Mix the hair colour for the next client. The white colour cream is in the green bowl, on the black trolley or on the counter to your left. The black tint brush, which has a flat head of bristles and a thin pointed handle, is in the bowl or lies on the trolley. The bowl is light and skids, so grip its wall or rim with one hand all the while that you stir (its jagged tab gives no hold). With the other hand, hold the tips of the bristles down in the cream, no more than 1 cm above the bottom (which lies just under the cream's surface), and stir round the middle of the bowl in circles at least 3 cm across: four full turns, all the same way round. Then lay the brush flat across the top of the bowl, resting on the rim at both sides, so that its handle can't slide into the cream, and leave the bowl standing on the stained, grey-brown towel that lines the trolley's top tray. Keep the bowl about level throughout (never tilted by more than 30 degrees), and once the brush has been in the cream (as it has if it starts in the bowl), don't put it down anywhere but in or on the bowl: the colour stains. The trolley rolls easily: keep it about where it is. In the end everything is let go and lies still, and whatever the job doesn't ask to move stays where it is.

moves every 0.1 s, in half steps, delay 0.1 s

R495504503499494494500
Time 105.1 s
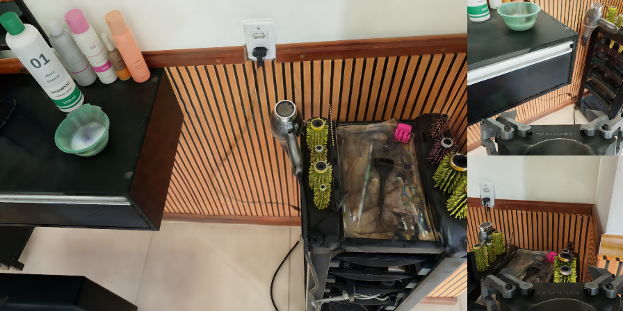C555 R591663308484527595599498517102e592672152 L359668298544561566583500444102e369635171

R493506509500488488500
R488512516499478478491e580440507 Le495470493
R483520520496472471491e597424514 Le495462491
R479528521495466463487
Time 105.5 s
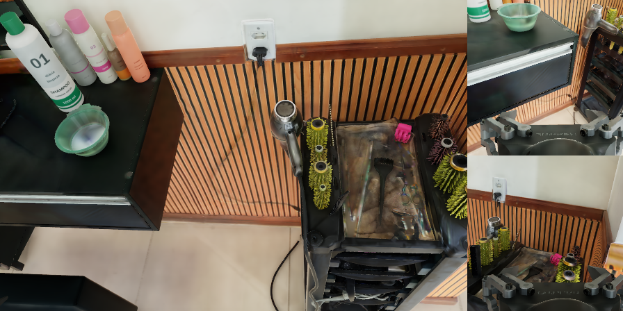C555 R588664311475530592594485530096e603664155 L359668298544561566583500445102e369632170

R478526525496462461491
R480526527496462461488
R482520530498462459491 Le495462493
R480520527497462461488 Le495458493
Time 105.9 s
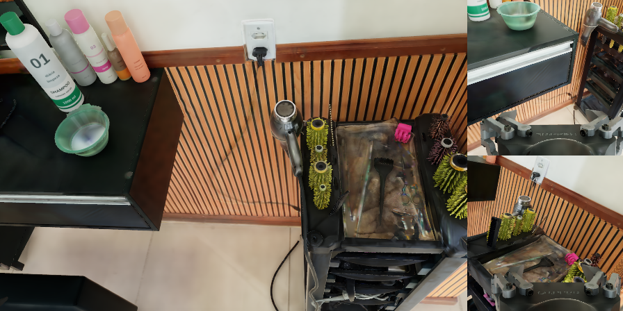C555 R584668315462539584578464552084e619651164 L359668298544561566583500444102e369631170

R480520527497462461491
R482522528498462459488
R482522530498462459491
R482520528496462459488
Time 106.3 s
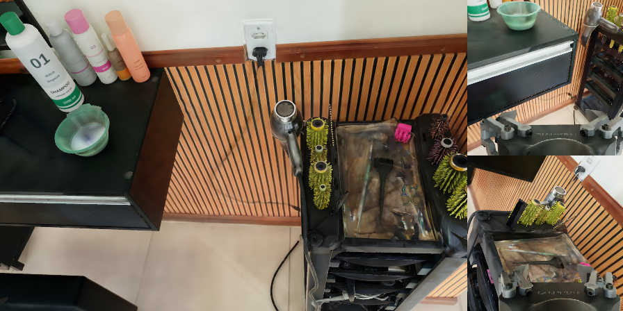C555 R578672320453551571548447570070e632632179 L359668298544561566583500444102e368627169

R484520528496462457491 Le496472497
R484522528498462457488 Le496472497
R484526526498462457491
R482532524496462459490 L508494517502502502493
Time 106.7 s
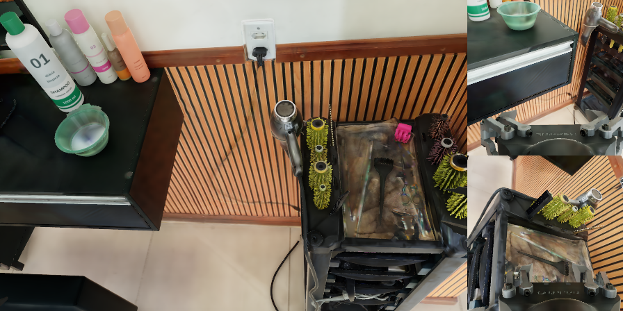C555 R573675326452566558510439578057e637601201 L359668298544561566583500444102e368624169

R480526527496462459493 L516488533503506505493
R480526529498462459494 L530478557505510507482
R480526529498462459500 L536472572505512509486
R480528527498462459500 L546466587506516511475
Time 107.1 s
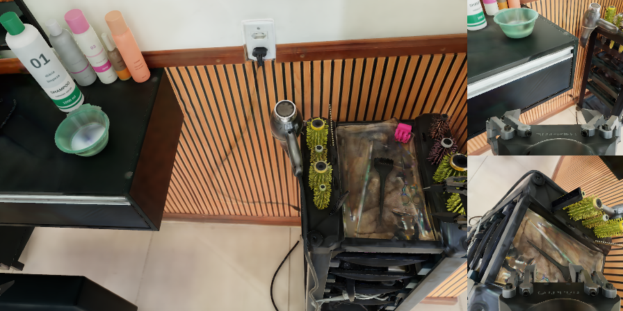C555 R569680331459580544471443577048e630581223 L363665306545561565580505441089e365623175

R478526529498462459500 L547466596506516511482
R476526529497462461495 L547468598506516511472
R476526529497462461495 L546470600508516511481
R478526529498462459494 L546472600508516511481
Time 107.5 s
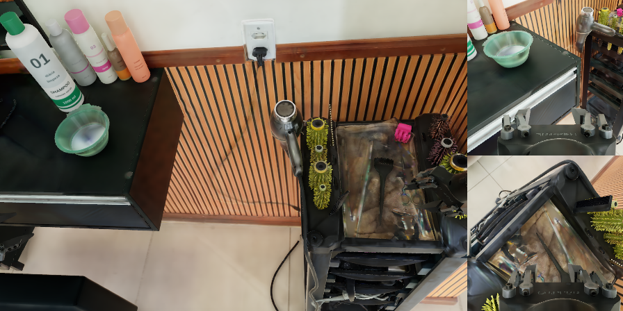C555 R565686336473590533437457565045e618572241 L373658326547562563572515432059e358621192

R476526529498460459500 L546474600506518513490
R475528531497460461500 L548480602506518511489
R477530531497462461500 L550486602508516511493
R480534529499466465500 L542498589507512509492
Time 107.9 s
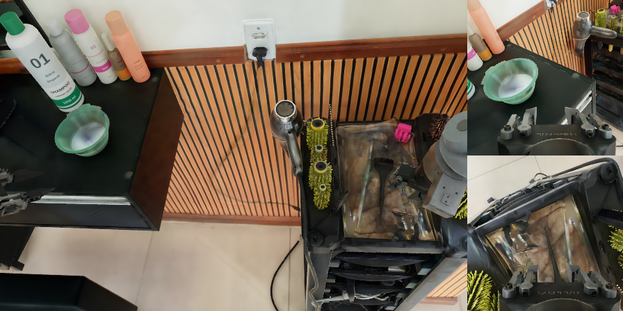C555 R561691342491596527413480544040e603568257 L383652346549563560561525424042e355617212

R480538527498470471500 L540504576503510507495
R487532520497480479500 L525510554501506504500
R490522515498486484500 L519512537502506502500
R497510510501492492500 L506512517
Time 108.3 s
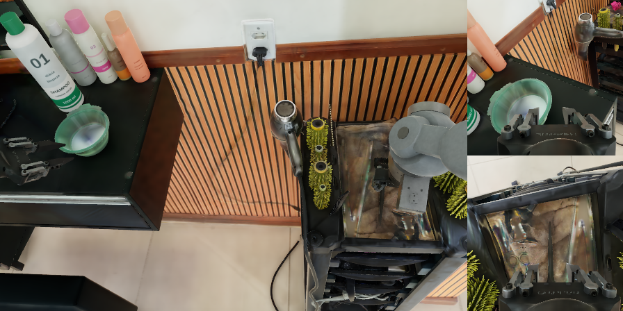C555 R558698346505597525404497528040e591569267 L390651360550564559554531421036e356614226

R497504504e501508504 L503512507
L500512500
L502512498
L502510498
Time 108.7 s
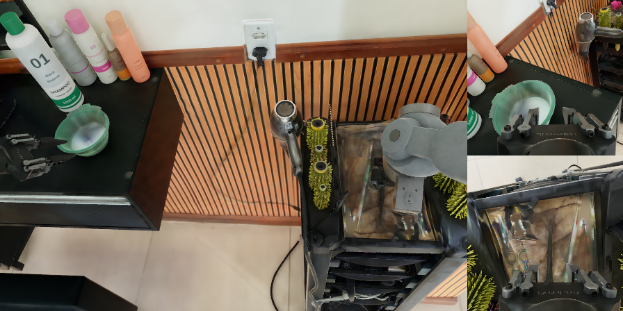C555 R557698347506597525403499525040e590570268 L390651362550564559553531421036e356613228

L502510498
L502506498
hold
hold
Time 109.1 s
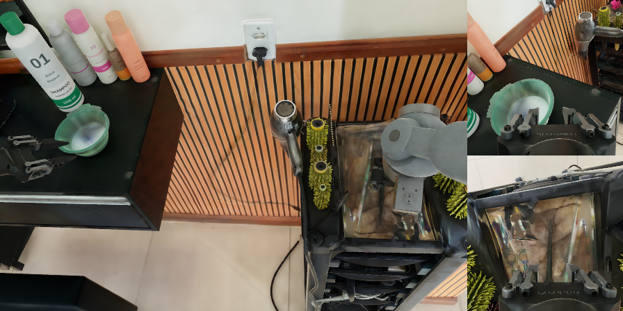C555 R557698347506597525403499525040e590570268 L391652362550564558553531421036e356613228

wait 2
R502520500 L510512512
R504540499 L521522523
R504562501498502500500 L534538533
R507570505 L537542538
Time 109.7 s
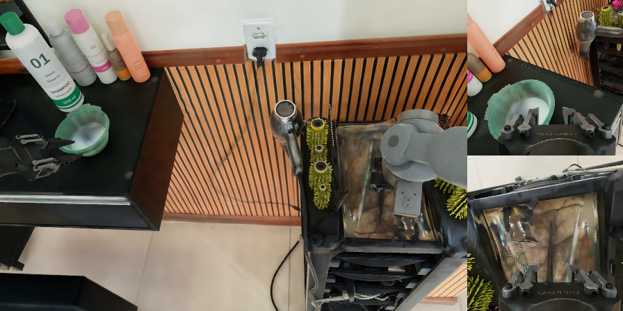C555 R558703347506597525403499525040e590573270 L393655365550563559553531421036e356613230

R505562509 L532540533
R505552509e505544519 L524532528
R501532508e508534511 L514522518
R499522504 L508516511
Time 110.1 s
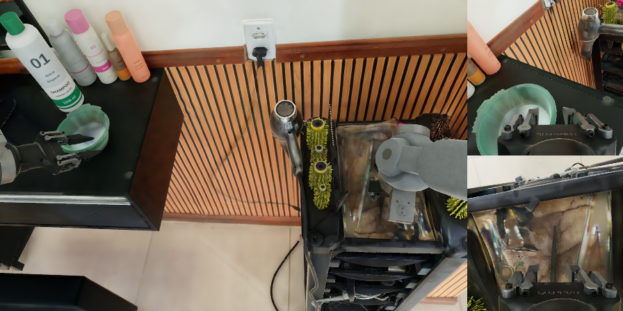C555 R559715349507597525403500525040e589580274 L399662371550563559553531421036e358612236

R499508506502502500460 L503506505498498500464
R500504502502502500460 L502504502498500500464
R499504496500500500471 L502500500500500500475
R499502496498500500490 L502500500500500500494
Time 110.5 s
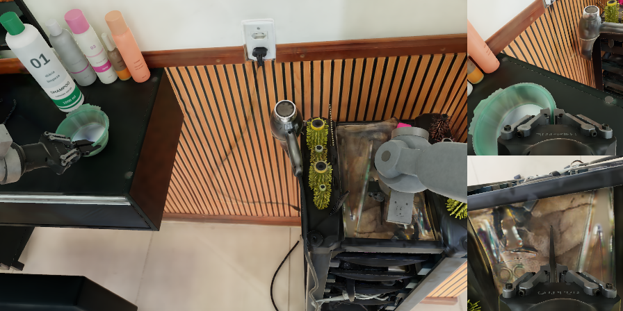C555 R559716350507596526404500526009e590582275 L399663372550564559554530421006e358612237

R498502498498500500492 L502502500500500500495
R498502498500500500492 L500502500500500500495
R498502498500500500492
R498490498 L500492500
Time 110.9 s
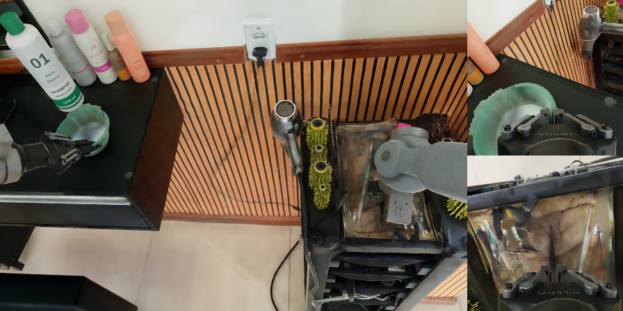C555 R559716350507596526404500527009e590582275 L400663372550564559553530421006e358612237

R500478498 L500484500
R500462500 L500472500
R501452504 L499462504
R499456506 L501464504
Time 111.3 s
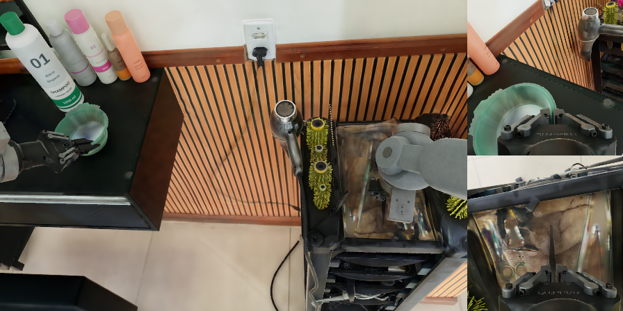C555 R559712349507597524404500526009e590580274 L400661371550564558553530421006e358612237

R499464506 L499470504
R499478504 L502482502
R499488504e511500494 L501490504
R500496502e511504495 L502494502
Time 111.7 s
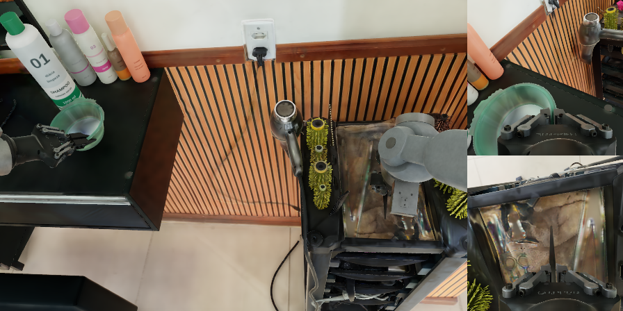C555 R559707349507597525404500526009e591577272 L400657372550564558554530421006e358612237

L502494502
L500494502
L500494502
L500496502
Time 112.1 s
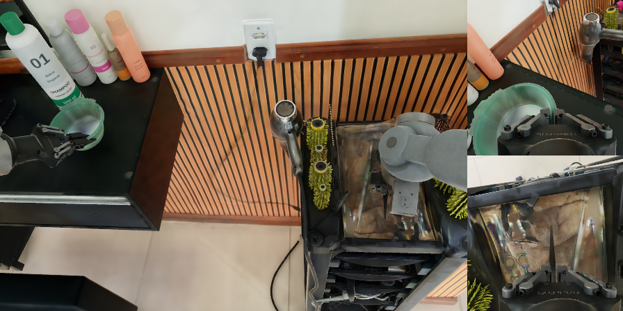C555 R559707349507597525404500527009e592577272 L400656372550564558554530421006e358612237

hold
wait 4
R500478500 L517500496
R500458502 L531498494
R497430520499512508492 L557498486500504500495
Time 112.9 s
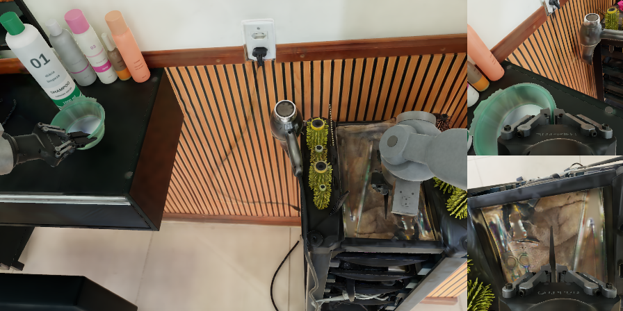C555 R559704349507597525404500527009e592577271 L401656372550564559554530421006e358612237

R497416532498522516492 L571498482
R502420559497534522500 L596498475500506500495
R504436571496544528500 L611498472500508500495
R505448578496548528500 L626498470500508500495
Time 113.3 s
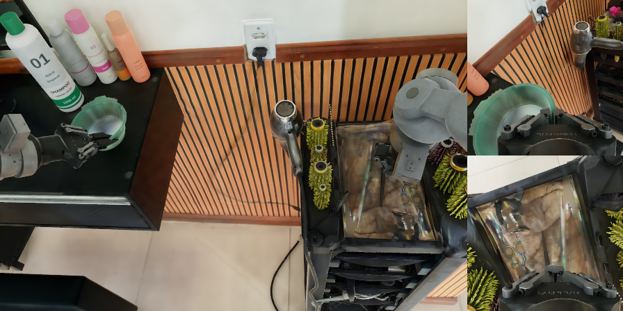C555 R558690355499598520411490544000e593573269 L416656369551564558552531420006e358612237

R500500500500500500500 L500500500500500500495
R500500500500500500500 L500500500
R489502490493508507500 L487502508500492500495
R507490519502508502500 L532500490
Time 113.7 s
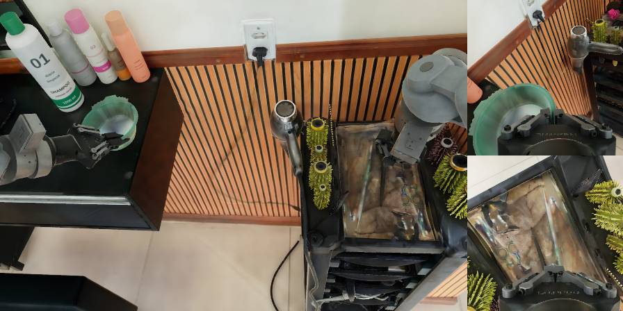C555 R558687358494598518417485554000e593575270 L422655368551564558552531420006e358612237

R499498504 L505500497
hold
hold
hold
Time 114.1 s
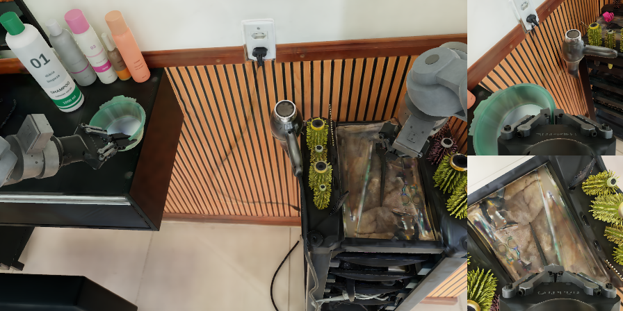C555 R559687360494598519419484556000e592575270 L425655367552564557551531420006e358612238

hold
R500516500499492496532
R502532498499484492532
R507552497497476490526
R509560493498472488509
R509564493498472486500
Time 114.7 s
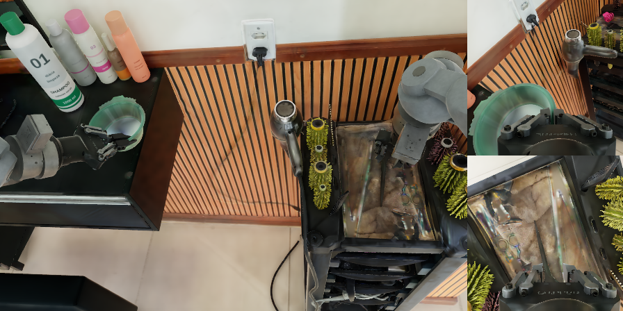C555 R559693360498598519411489544030e590578272 L425655367552564557551531420006e358612238

R509564493498472484500
R505574497498478488500
R504580501497486493500e497556524
R507568505496494497500e503556519
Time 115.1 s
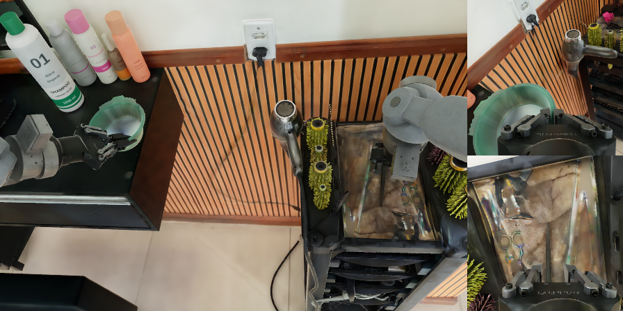C555 R560706360504598518404499527031e587583277 L425655367552564557551531420006e358612238

R503552507
R503532508
R501524504
R501514504
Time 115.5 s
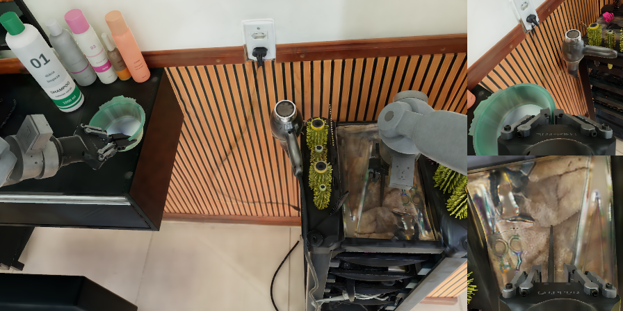C555 R561715361504598517403499526031e587591279 L425655367552564557551531420006e358612238

R502510502
R502510498500500500468
R503508496500500500468
R499510494500500500478
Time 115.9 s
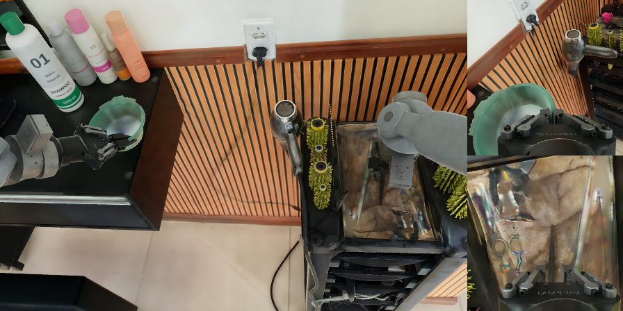C555 R561716362504598518403499526016e587592280 L425655367552564557551531420006e358612238

R501508494498500500492
R501506494498500500492
R501506494498500500492
R501506496
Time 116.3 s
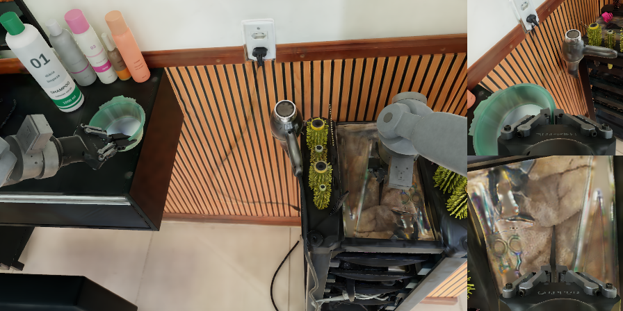C555 R561716362504598518403499526009e587592280 L425655367552564557551531420006e358612238

R501506496
R501506496
R501504496
R501504496
R501504496
R501504496
R501504496
R501504496
R501504496
R501504496
R501504496
R501504496
R501492496 L515500494500502500495
R501482496 L528498488
R500460498 L549498481500506500495
R501440504 L562498475500508500495
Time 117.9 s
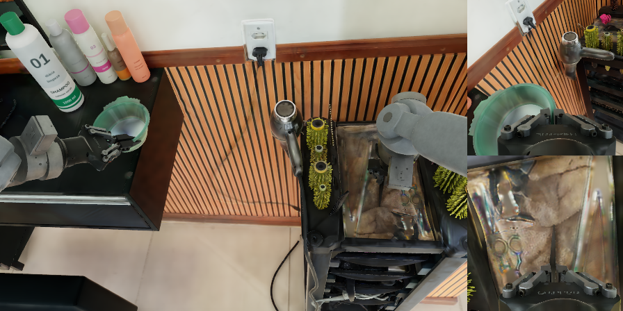C555 R561715360504599516403500526009e587591279 L428655366553564557550531419006e358612238

R502418516503506505492 L585498472500508500495
R499410520501512508492 L604500468500508502495
R500424530500522512492 L618504466500508502495
R500442542500528516492e510508497 L622506467500508500495
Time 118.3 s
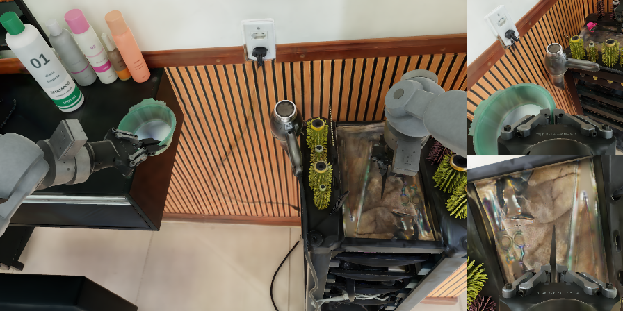C555 R560701362500599514406495534009e589586277 L448654360555563554547531417006e360611242

R502458543499530518492e510524503 L624508467500506500495
R500468540499532520492 L622508469500506502495
R501472538497532520492 L624508469500506502495
R502472541497532518492 L621508471e535474566
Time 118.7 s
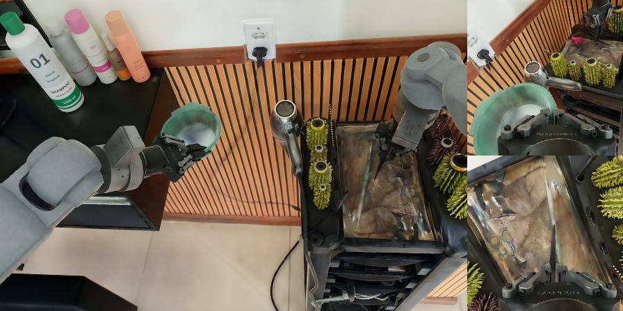C555 R559696367489599512417484554009e589590278 L472656355557563553544531416006e364609252

R500472540497532518492 L620508469500506500495e541468568
R498472540497532518492e503532507 L617508470500506502495
R500472540499532518492e505534507 L615510472
R497472538499532522492 L617510470500506502495
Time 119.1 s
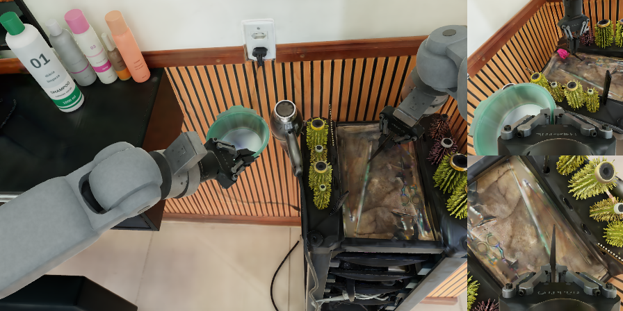C555 R558692373481597512431478569009e589595280 L493657350558563552543530415006e372605265

R503472537497532520492 L617510470500506502495e572464575
R504472539497532518492 L617512474e580458574
R499472538497532518492 L615508476
R499472536497532520492 L613510476502502502495
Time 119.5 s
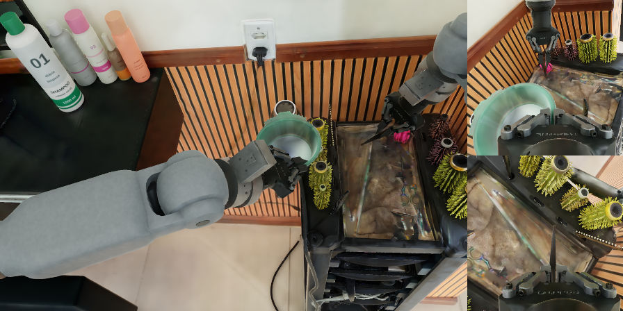C555 R558688379470594514452472583009e588600281 L518659344559564550541530414006e387600280

R501474533497528518492 L615510476e601468559
R502478529498524514492 L615510476500504500495e608456552
R501482522499518510492 L614506482
R500484516501512508492 L611510484
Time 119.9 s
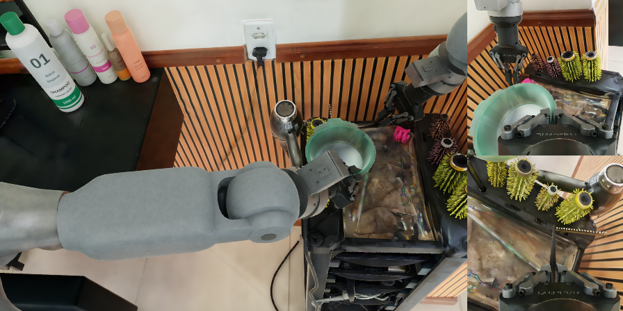C555 R557685384462591518471470591009e586604282 L542660338560564548539530413006e407595292

R501488510501506504492 L610526481e619476531
R503490507 L606540481e620474521
R503492505 L574572494
R501492504 L551598499502500502495
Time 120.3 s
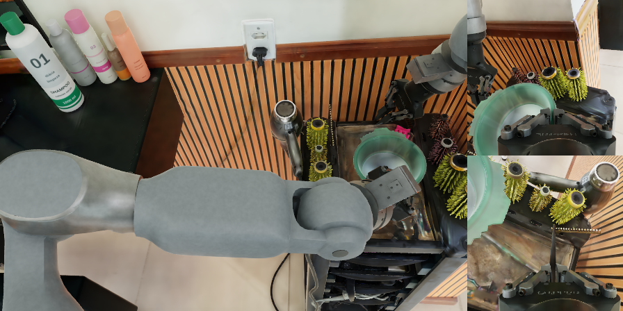C555 R557684385461590519476470592009e586605283 L564667333561563548538530413006e429593298

R499492504 L524622503
R501492504 L518622503
R501492504 L507610505
R500494502 L504598503
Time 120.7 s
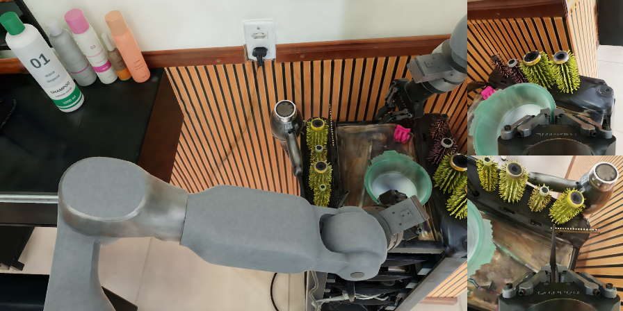C555 R557684385461590519476470592009e586604282 L570689333560564548538530413006e440604301

R496490497499510506492 L501576504
R493486493496520512492 L499564504
R494478485495532520492 L499542504
R487472478494540525492 L500530502
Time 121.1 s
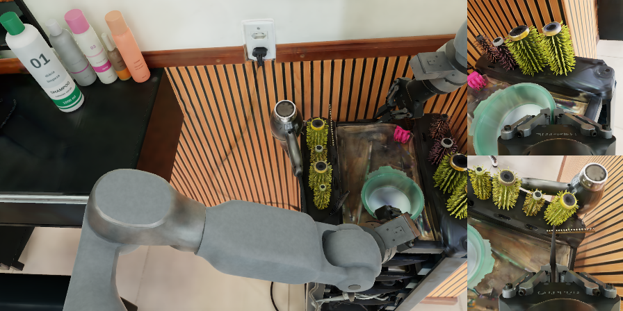C555 R556682385458588522488470595009e592603279 L570704333560564548538530413006e443612301

R477474446492540527492 L500518502
R465478420492538527492 L500514502e510494499
R455484392492532525492 L502506502e510488499
R451488380495526521492
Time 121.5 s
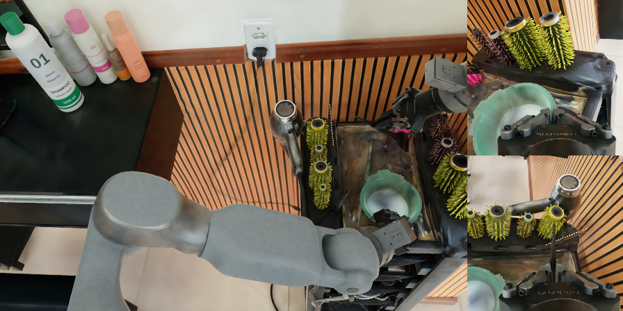C555 R553677375451580533523475594009e610598265 L570707333560564549539530413006e445614301

R451494378495526521492
R455498380493530523492e571510399
R488522426492536525492e552524423
R520544471492538527492
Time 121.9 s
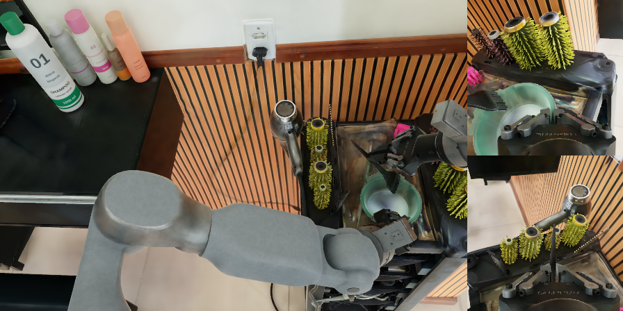C555 R545676354446572544551486585009e626601245 L570707333560564549538530413006e445613301

R540556500493536523492
R537550509493530519492
R523532509496520514492
R521526509497514508492
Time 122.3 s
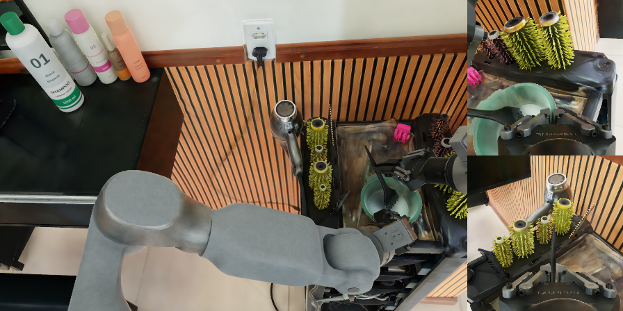C555 R551684355447567552568497573009e630606239 L570707333560564549538531413006e445613301

R513512506497508504492
R508506501
R504500501
R504502501
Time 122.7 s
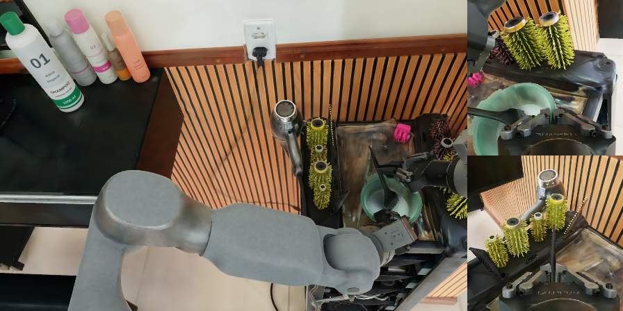C555 R553687356448566554571500570009e630608240 L570707333560564549538531413006e445613301

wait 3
R497502522502500498492
R491502545
R469500536
R453500516
R452502485
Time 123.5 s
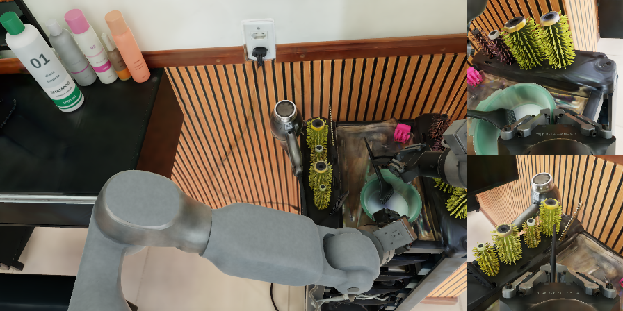C555 R550687362449566555572498569009e628608244 L570707334560564549538531413006e445613301

R457502463
R481504449
R502502446e520488462
R527502455e520486458
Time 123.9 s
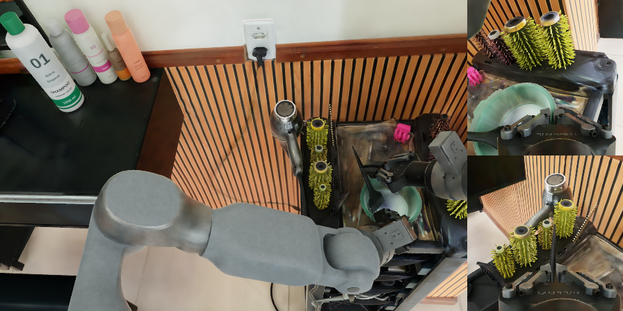C555 R545687356448566555572499570009e629608242 L570707334560564549538531413006e445613301

R539500465
R548500491
R547500511
R533500535
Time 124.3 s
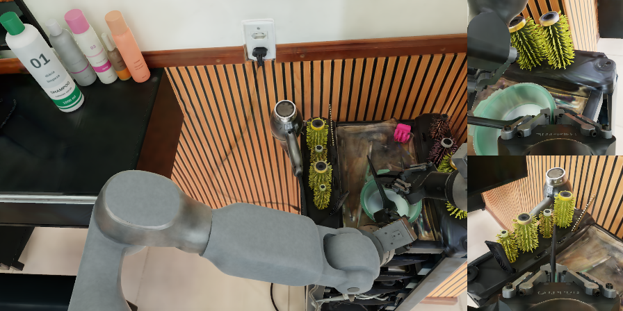C555 R552687351447566554571499570009e632607236 L570707333560564549538531413006e445613301

R523500550
R491500549
R471500546
R454500526
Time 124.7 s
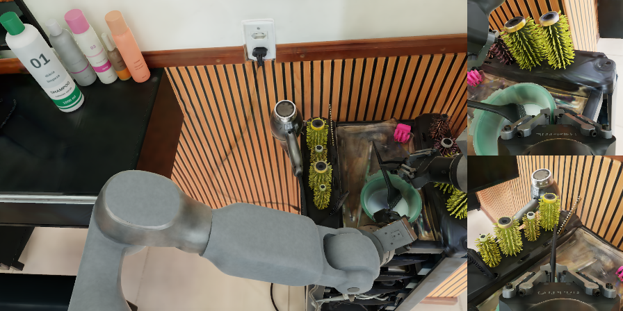C555 R553687360448566555572499570009e629606242 L570707333560564549538531413006e445613301

R448502511
R452502483
R457502463
R483502449
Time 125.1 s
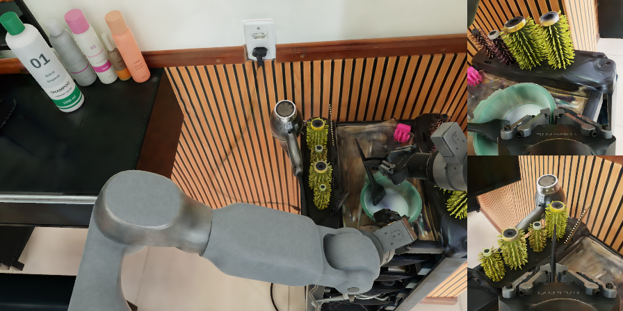C555 R546687360449566555572498569009e627607245 L570707333560564549538531413006e445613301

R502500446
R527500455
R539500467
R548500491
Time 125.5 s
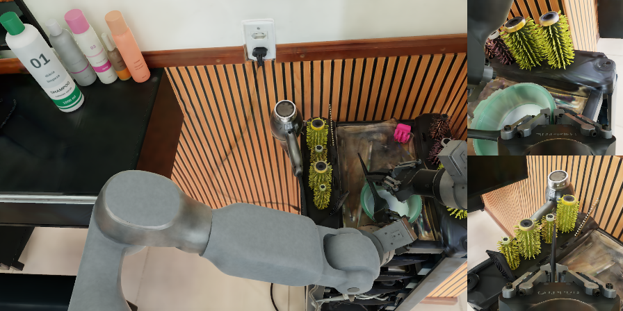C555 R548687352448566555572499570009e631607239 L570707333560564549538531413006e445613301

R547500511
R535500535
R523502548
R493502549
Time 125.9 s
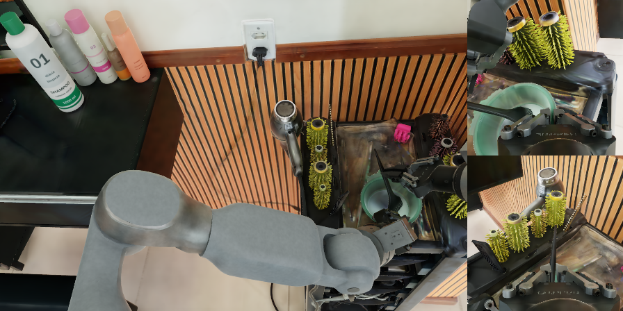C555 R556687356448566555572499570009e631607238 L570707333560564549538531413006e445613301

R471502544
R456500528
R448500511
R452502483
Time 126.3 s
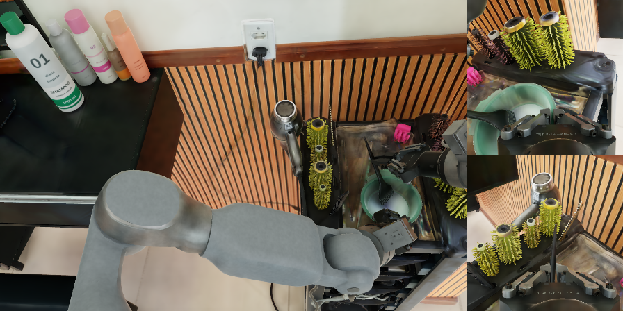C555 R550687362449566555572498569009e628606244 L570707333560564549538531413006e445613301

R457502463
R483502449
R502500446
R526500457
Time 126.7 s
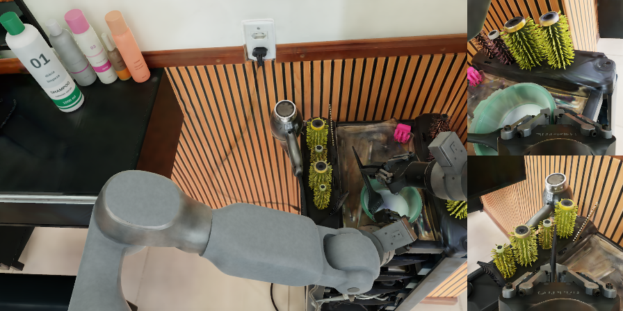C555 R545687356448566555572499570009e629607243 L570707333560564549538531413006e445613301

R539500467
R548500491
R547500511
R533500535
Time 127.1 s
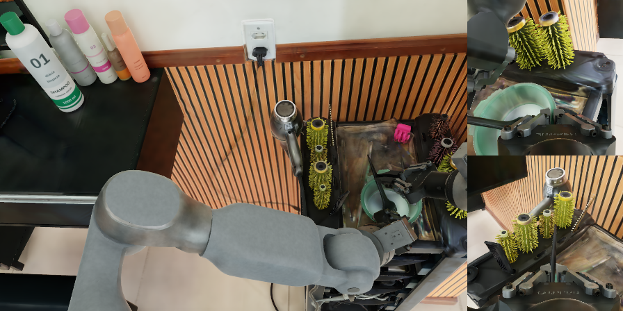C555 R552687351447566554571499570009e632607236 L570707333560564548538531413006e445613301

R523500548
R491500549
R471502544
R454502526
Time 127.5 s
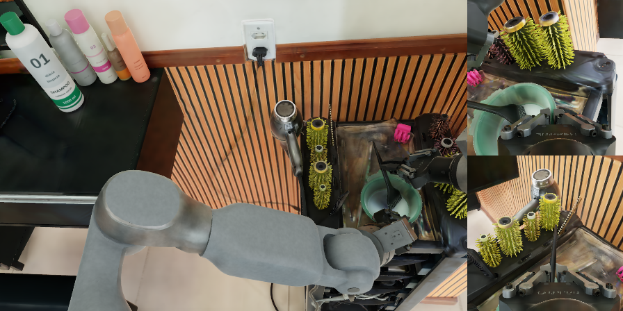C555 R554687359448566555572499570009e630606241 L570707333560564549538531413006e445613301

R450502511e481492532
R452500483e492490511
R459500464
R483500451
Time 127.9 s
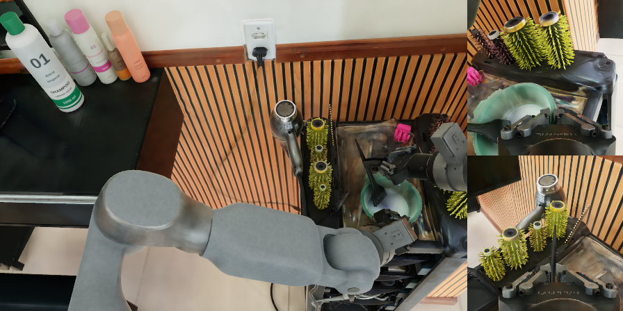C555 R546687360449566555572498569009e627606245 L570707333560564549538531413006e445613301

R504500446
R528500458
R539498467
R546498492
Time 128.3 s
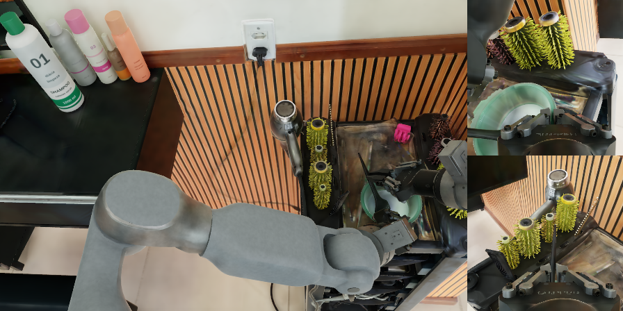C555 R548687352448566555572499570009e631606239 L570707333560564549538531413006e445613301

R545500511
R533498535
R521500548
R491500549
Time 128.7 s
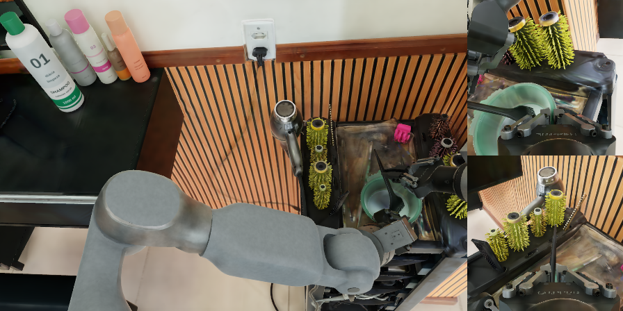C555 R555687355448566555572499570009e631605238 L570707333560564548538531413006e445613301

R471500546
R456500524
R453500505
R467502493
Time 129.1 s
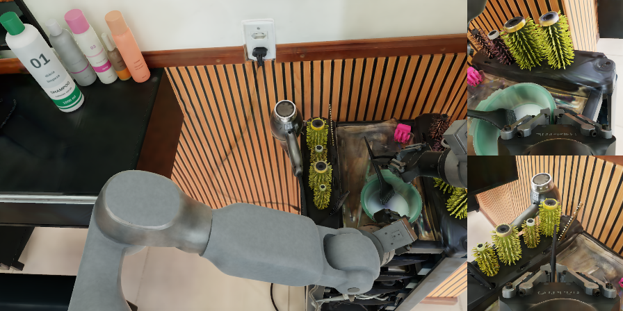C555 R551687362449566555572498569009e628605245 L570707333560564549538531413006e445613301

R481502493
R494502497
R496502497
R496500497
R496500497
R496500499
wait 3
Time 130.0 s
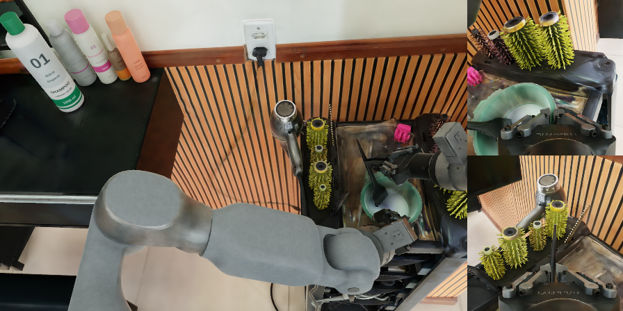C555 R547687361448566555572499570009e627605246 L570707333560564549538531413006e445613301

hold
R488500486504498499492
R476498470508496499492
R486490472504494501492
R505486482498494500492
R517480494499494496492 L500500500500500500523
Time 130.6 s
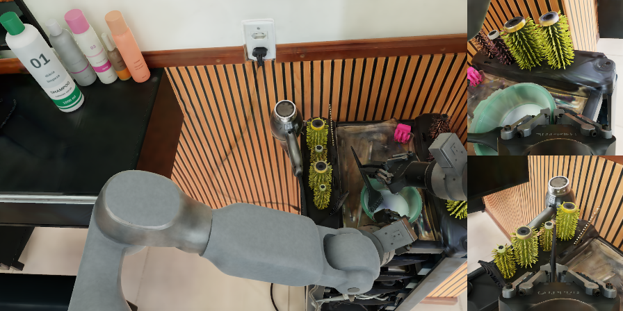C555 R544686357447565554569497572009e628605244 L570707333560564549538531413006e445613301

R518478499499492494492 L500500500500500500523
R515486496497490493492 L491488493500500500519
R512490498497488493492 L482476485500500500506
R509494495497484493492 L469454473
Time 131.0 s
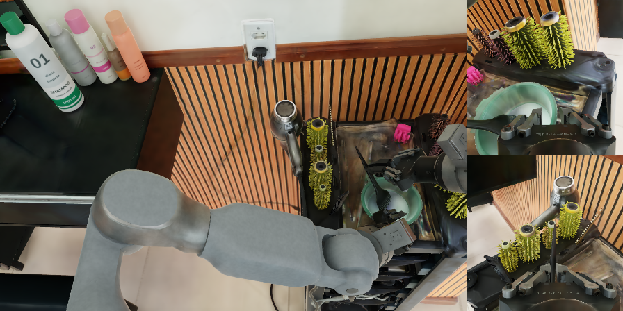C555 R546683355445568549564496577009e628603243 L569706333559564549538531413027e444612301

R509496495495482491492 L461440462
R509496493494478487492 L452430453
R507496493490476484492 L449428446
R509498493487474476492 L441430449
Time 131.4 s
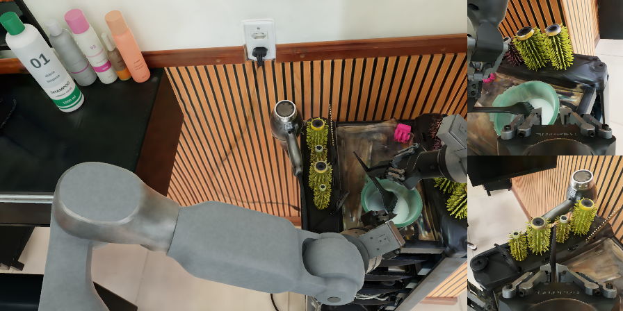C555 R546683352443574536551496586009e625599248 L559694327559564549539531413027e434604300

R511500494486474470492 L436434452
R509502493485474462492 L445450464
R511510494484474455492 L460462470
R509518495487474452492e405432567 L480480483
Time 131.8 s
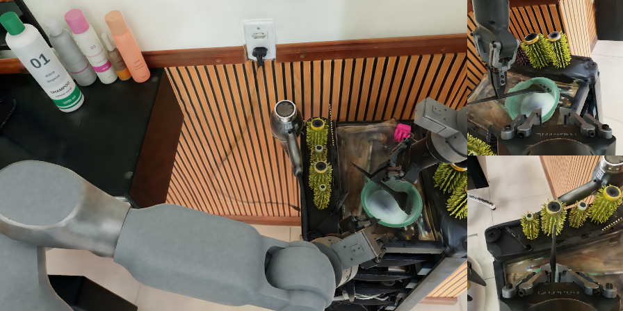C555 R548685348457589517532497595009e614590258 L548683320559564549539531413027e421596297

R513526496487476450492e394436566 L495492491
R517536494488478446492
R517540496492480446492
R511544495494484455492 Le504486499
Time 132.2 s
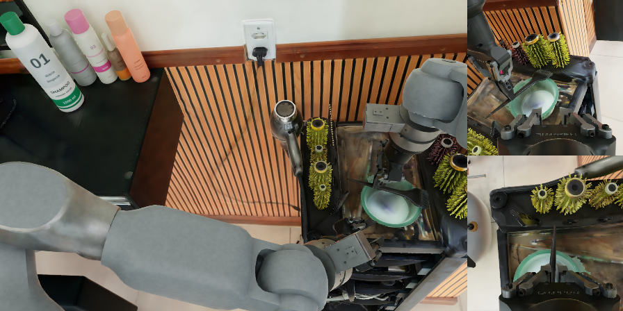C555 R550692346490599503515498599009e595580271 L546681318560564549538531413027e419595296

R508544497495488463492 Le504484499
R508540497495492475492e437504529
R507534497496494485492
R508520501499498492492
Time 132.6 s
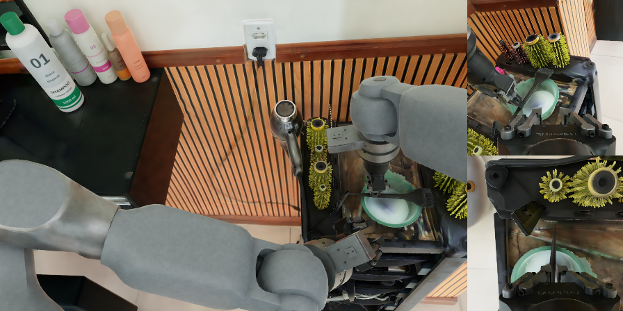C555 R551700345513599500506499600009e580580278 L546681318560564549538531413027e419594296

R506514503
R504506503
R506502503
R504500503
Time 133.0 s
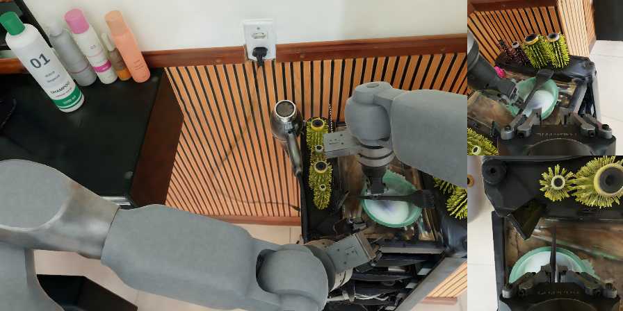C555 R551702345515599500506499600009e578581279 L546681318560564549538531413027e420593296

R504500503
R504500503
R504500503
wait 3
R502500500500500498520
R500500500500500498520
R500500500500500500516
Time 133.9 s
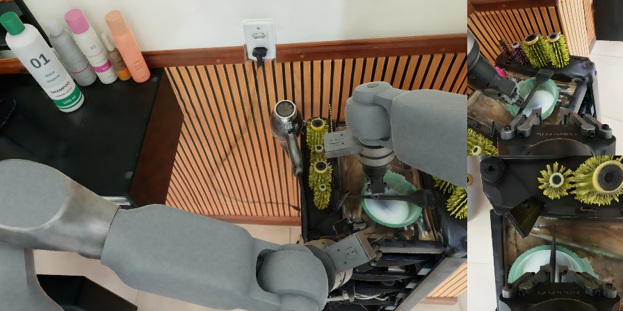C555 R552702346516599500506499600017e578581279 L546681318560564549538531413027e420593296

R500500500500500500505
hold
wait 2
R498486500
R496472499
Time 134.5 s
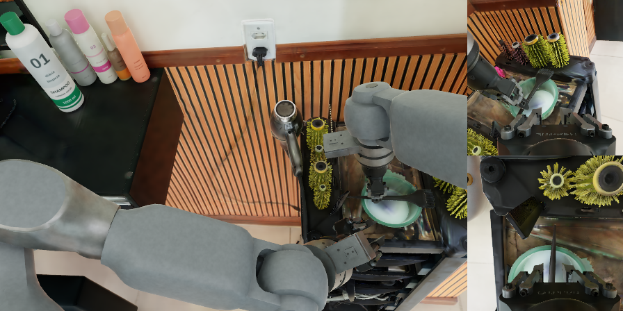C555 R552702345516599500506499600027e578580279 L546681318560564549538531413027e420593296

R494444501
R488428500
R483414504
R484408502
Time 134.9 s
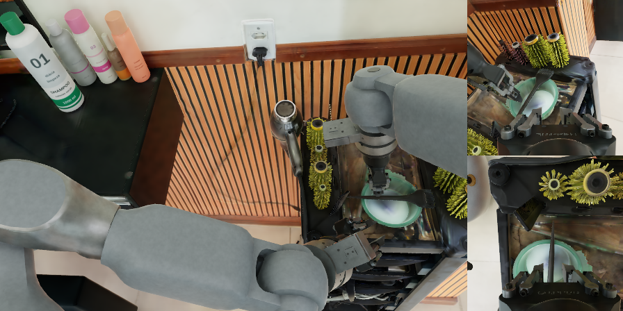C555 R551692345516599499506499600027e577575277 L546681318560564549538531413027e420593296

R488424502
R489440505
R492470501
R496488501
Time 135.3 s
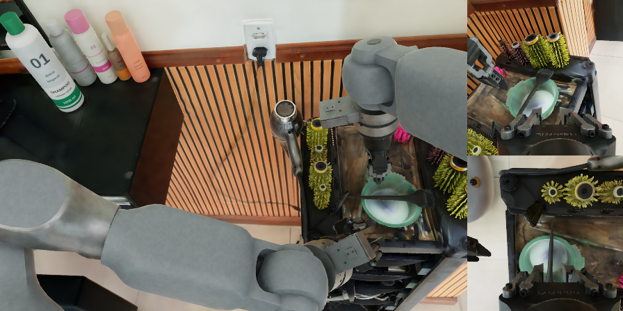C555 R549679346516599500506499600027e575568274 L546681318560564549538531413027e420593296

hold
hold
hold
hold
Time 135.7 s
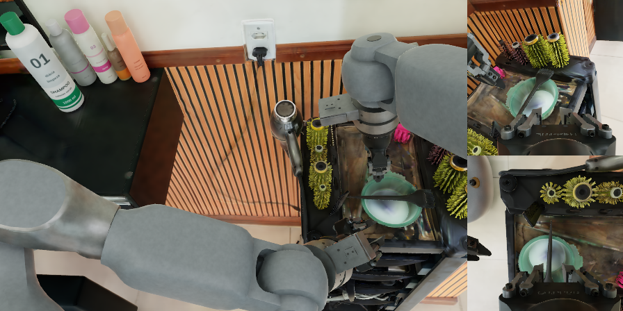C555 R549678346516599500506499600027e575568273 L546681318560564549538531413027e420593296

hold
hold
hold
hold
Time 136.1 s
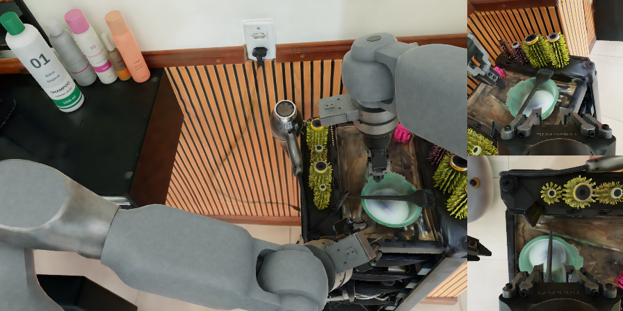C555 R549678346516599500506499600027e575568273 L546681318560564549538531413027e420593296

hold
hold
hold
hold
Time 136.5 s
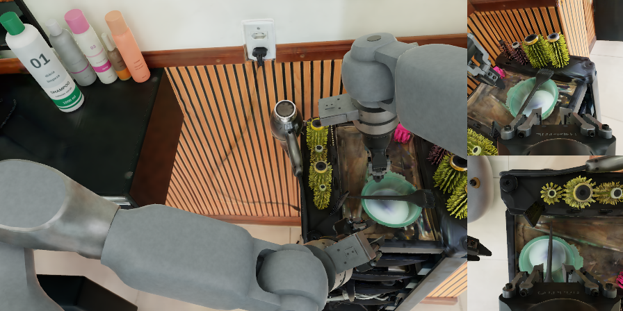C555 R549678346516599500506499600027e575567273 L546681318560564549538531413027e420593296

done
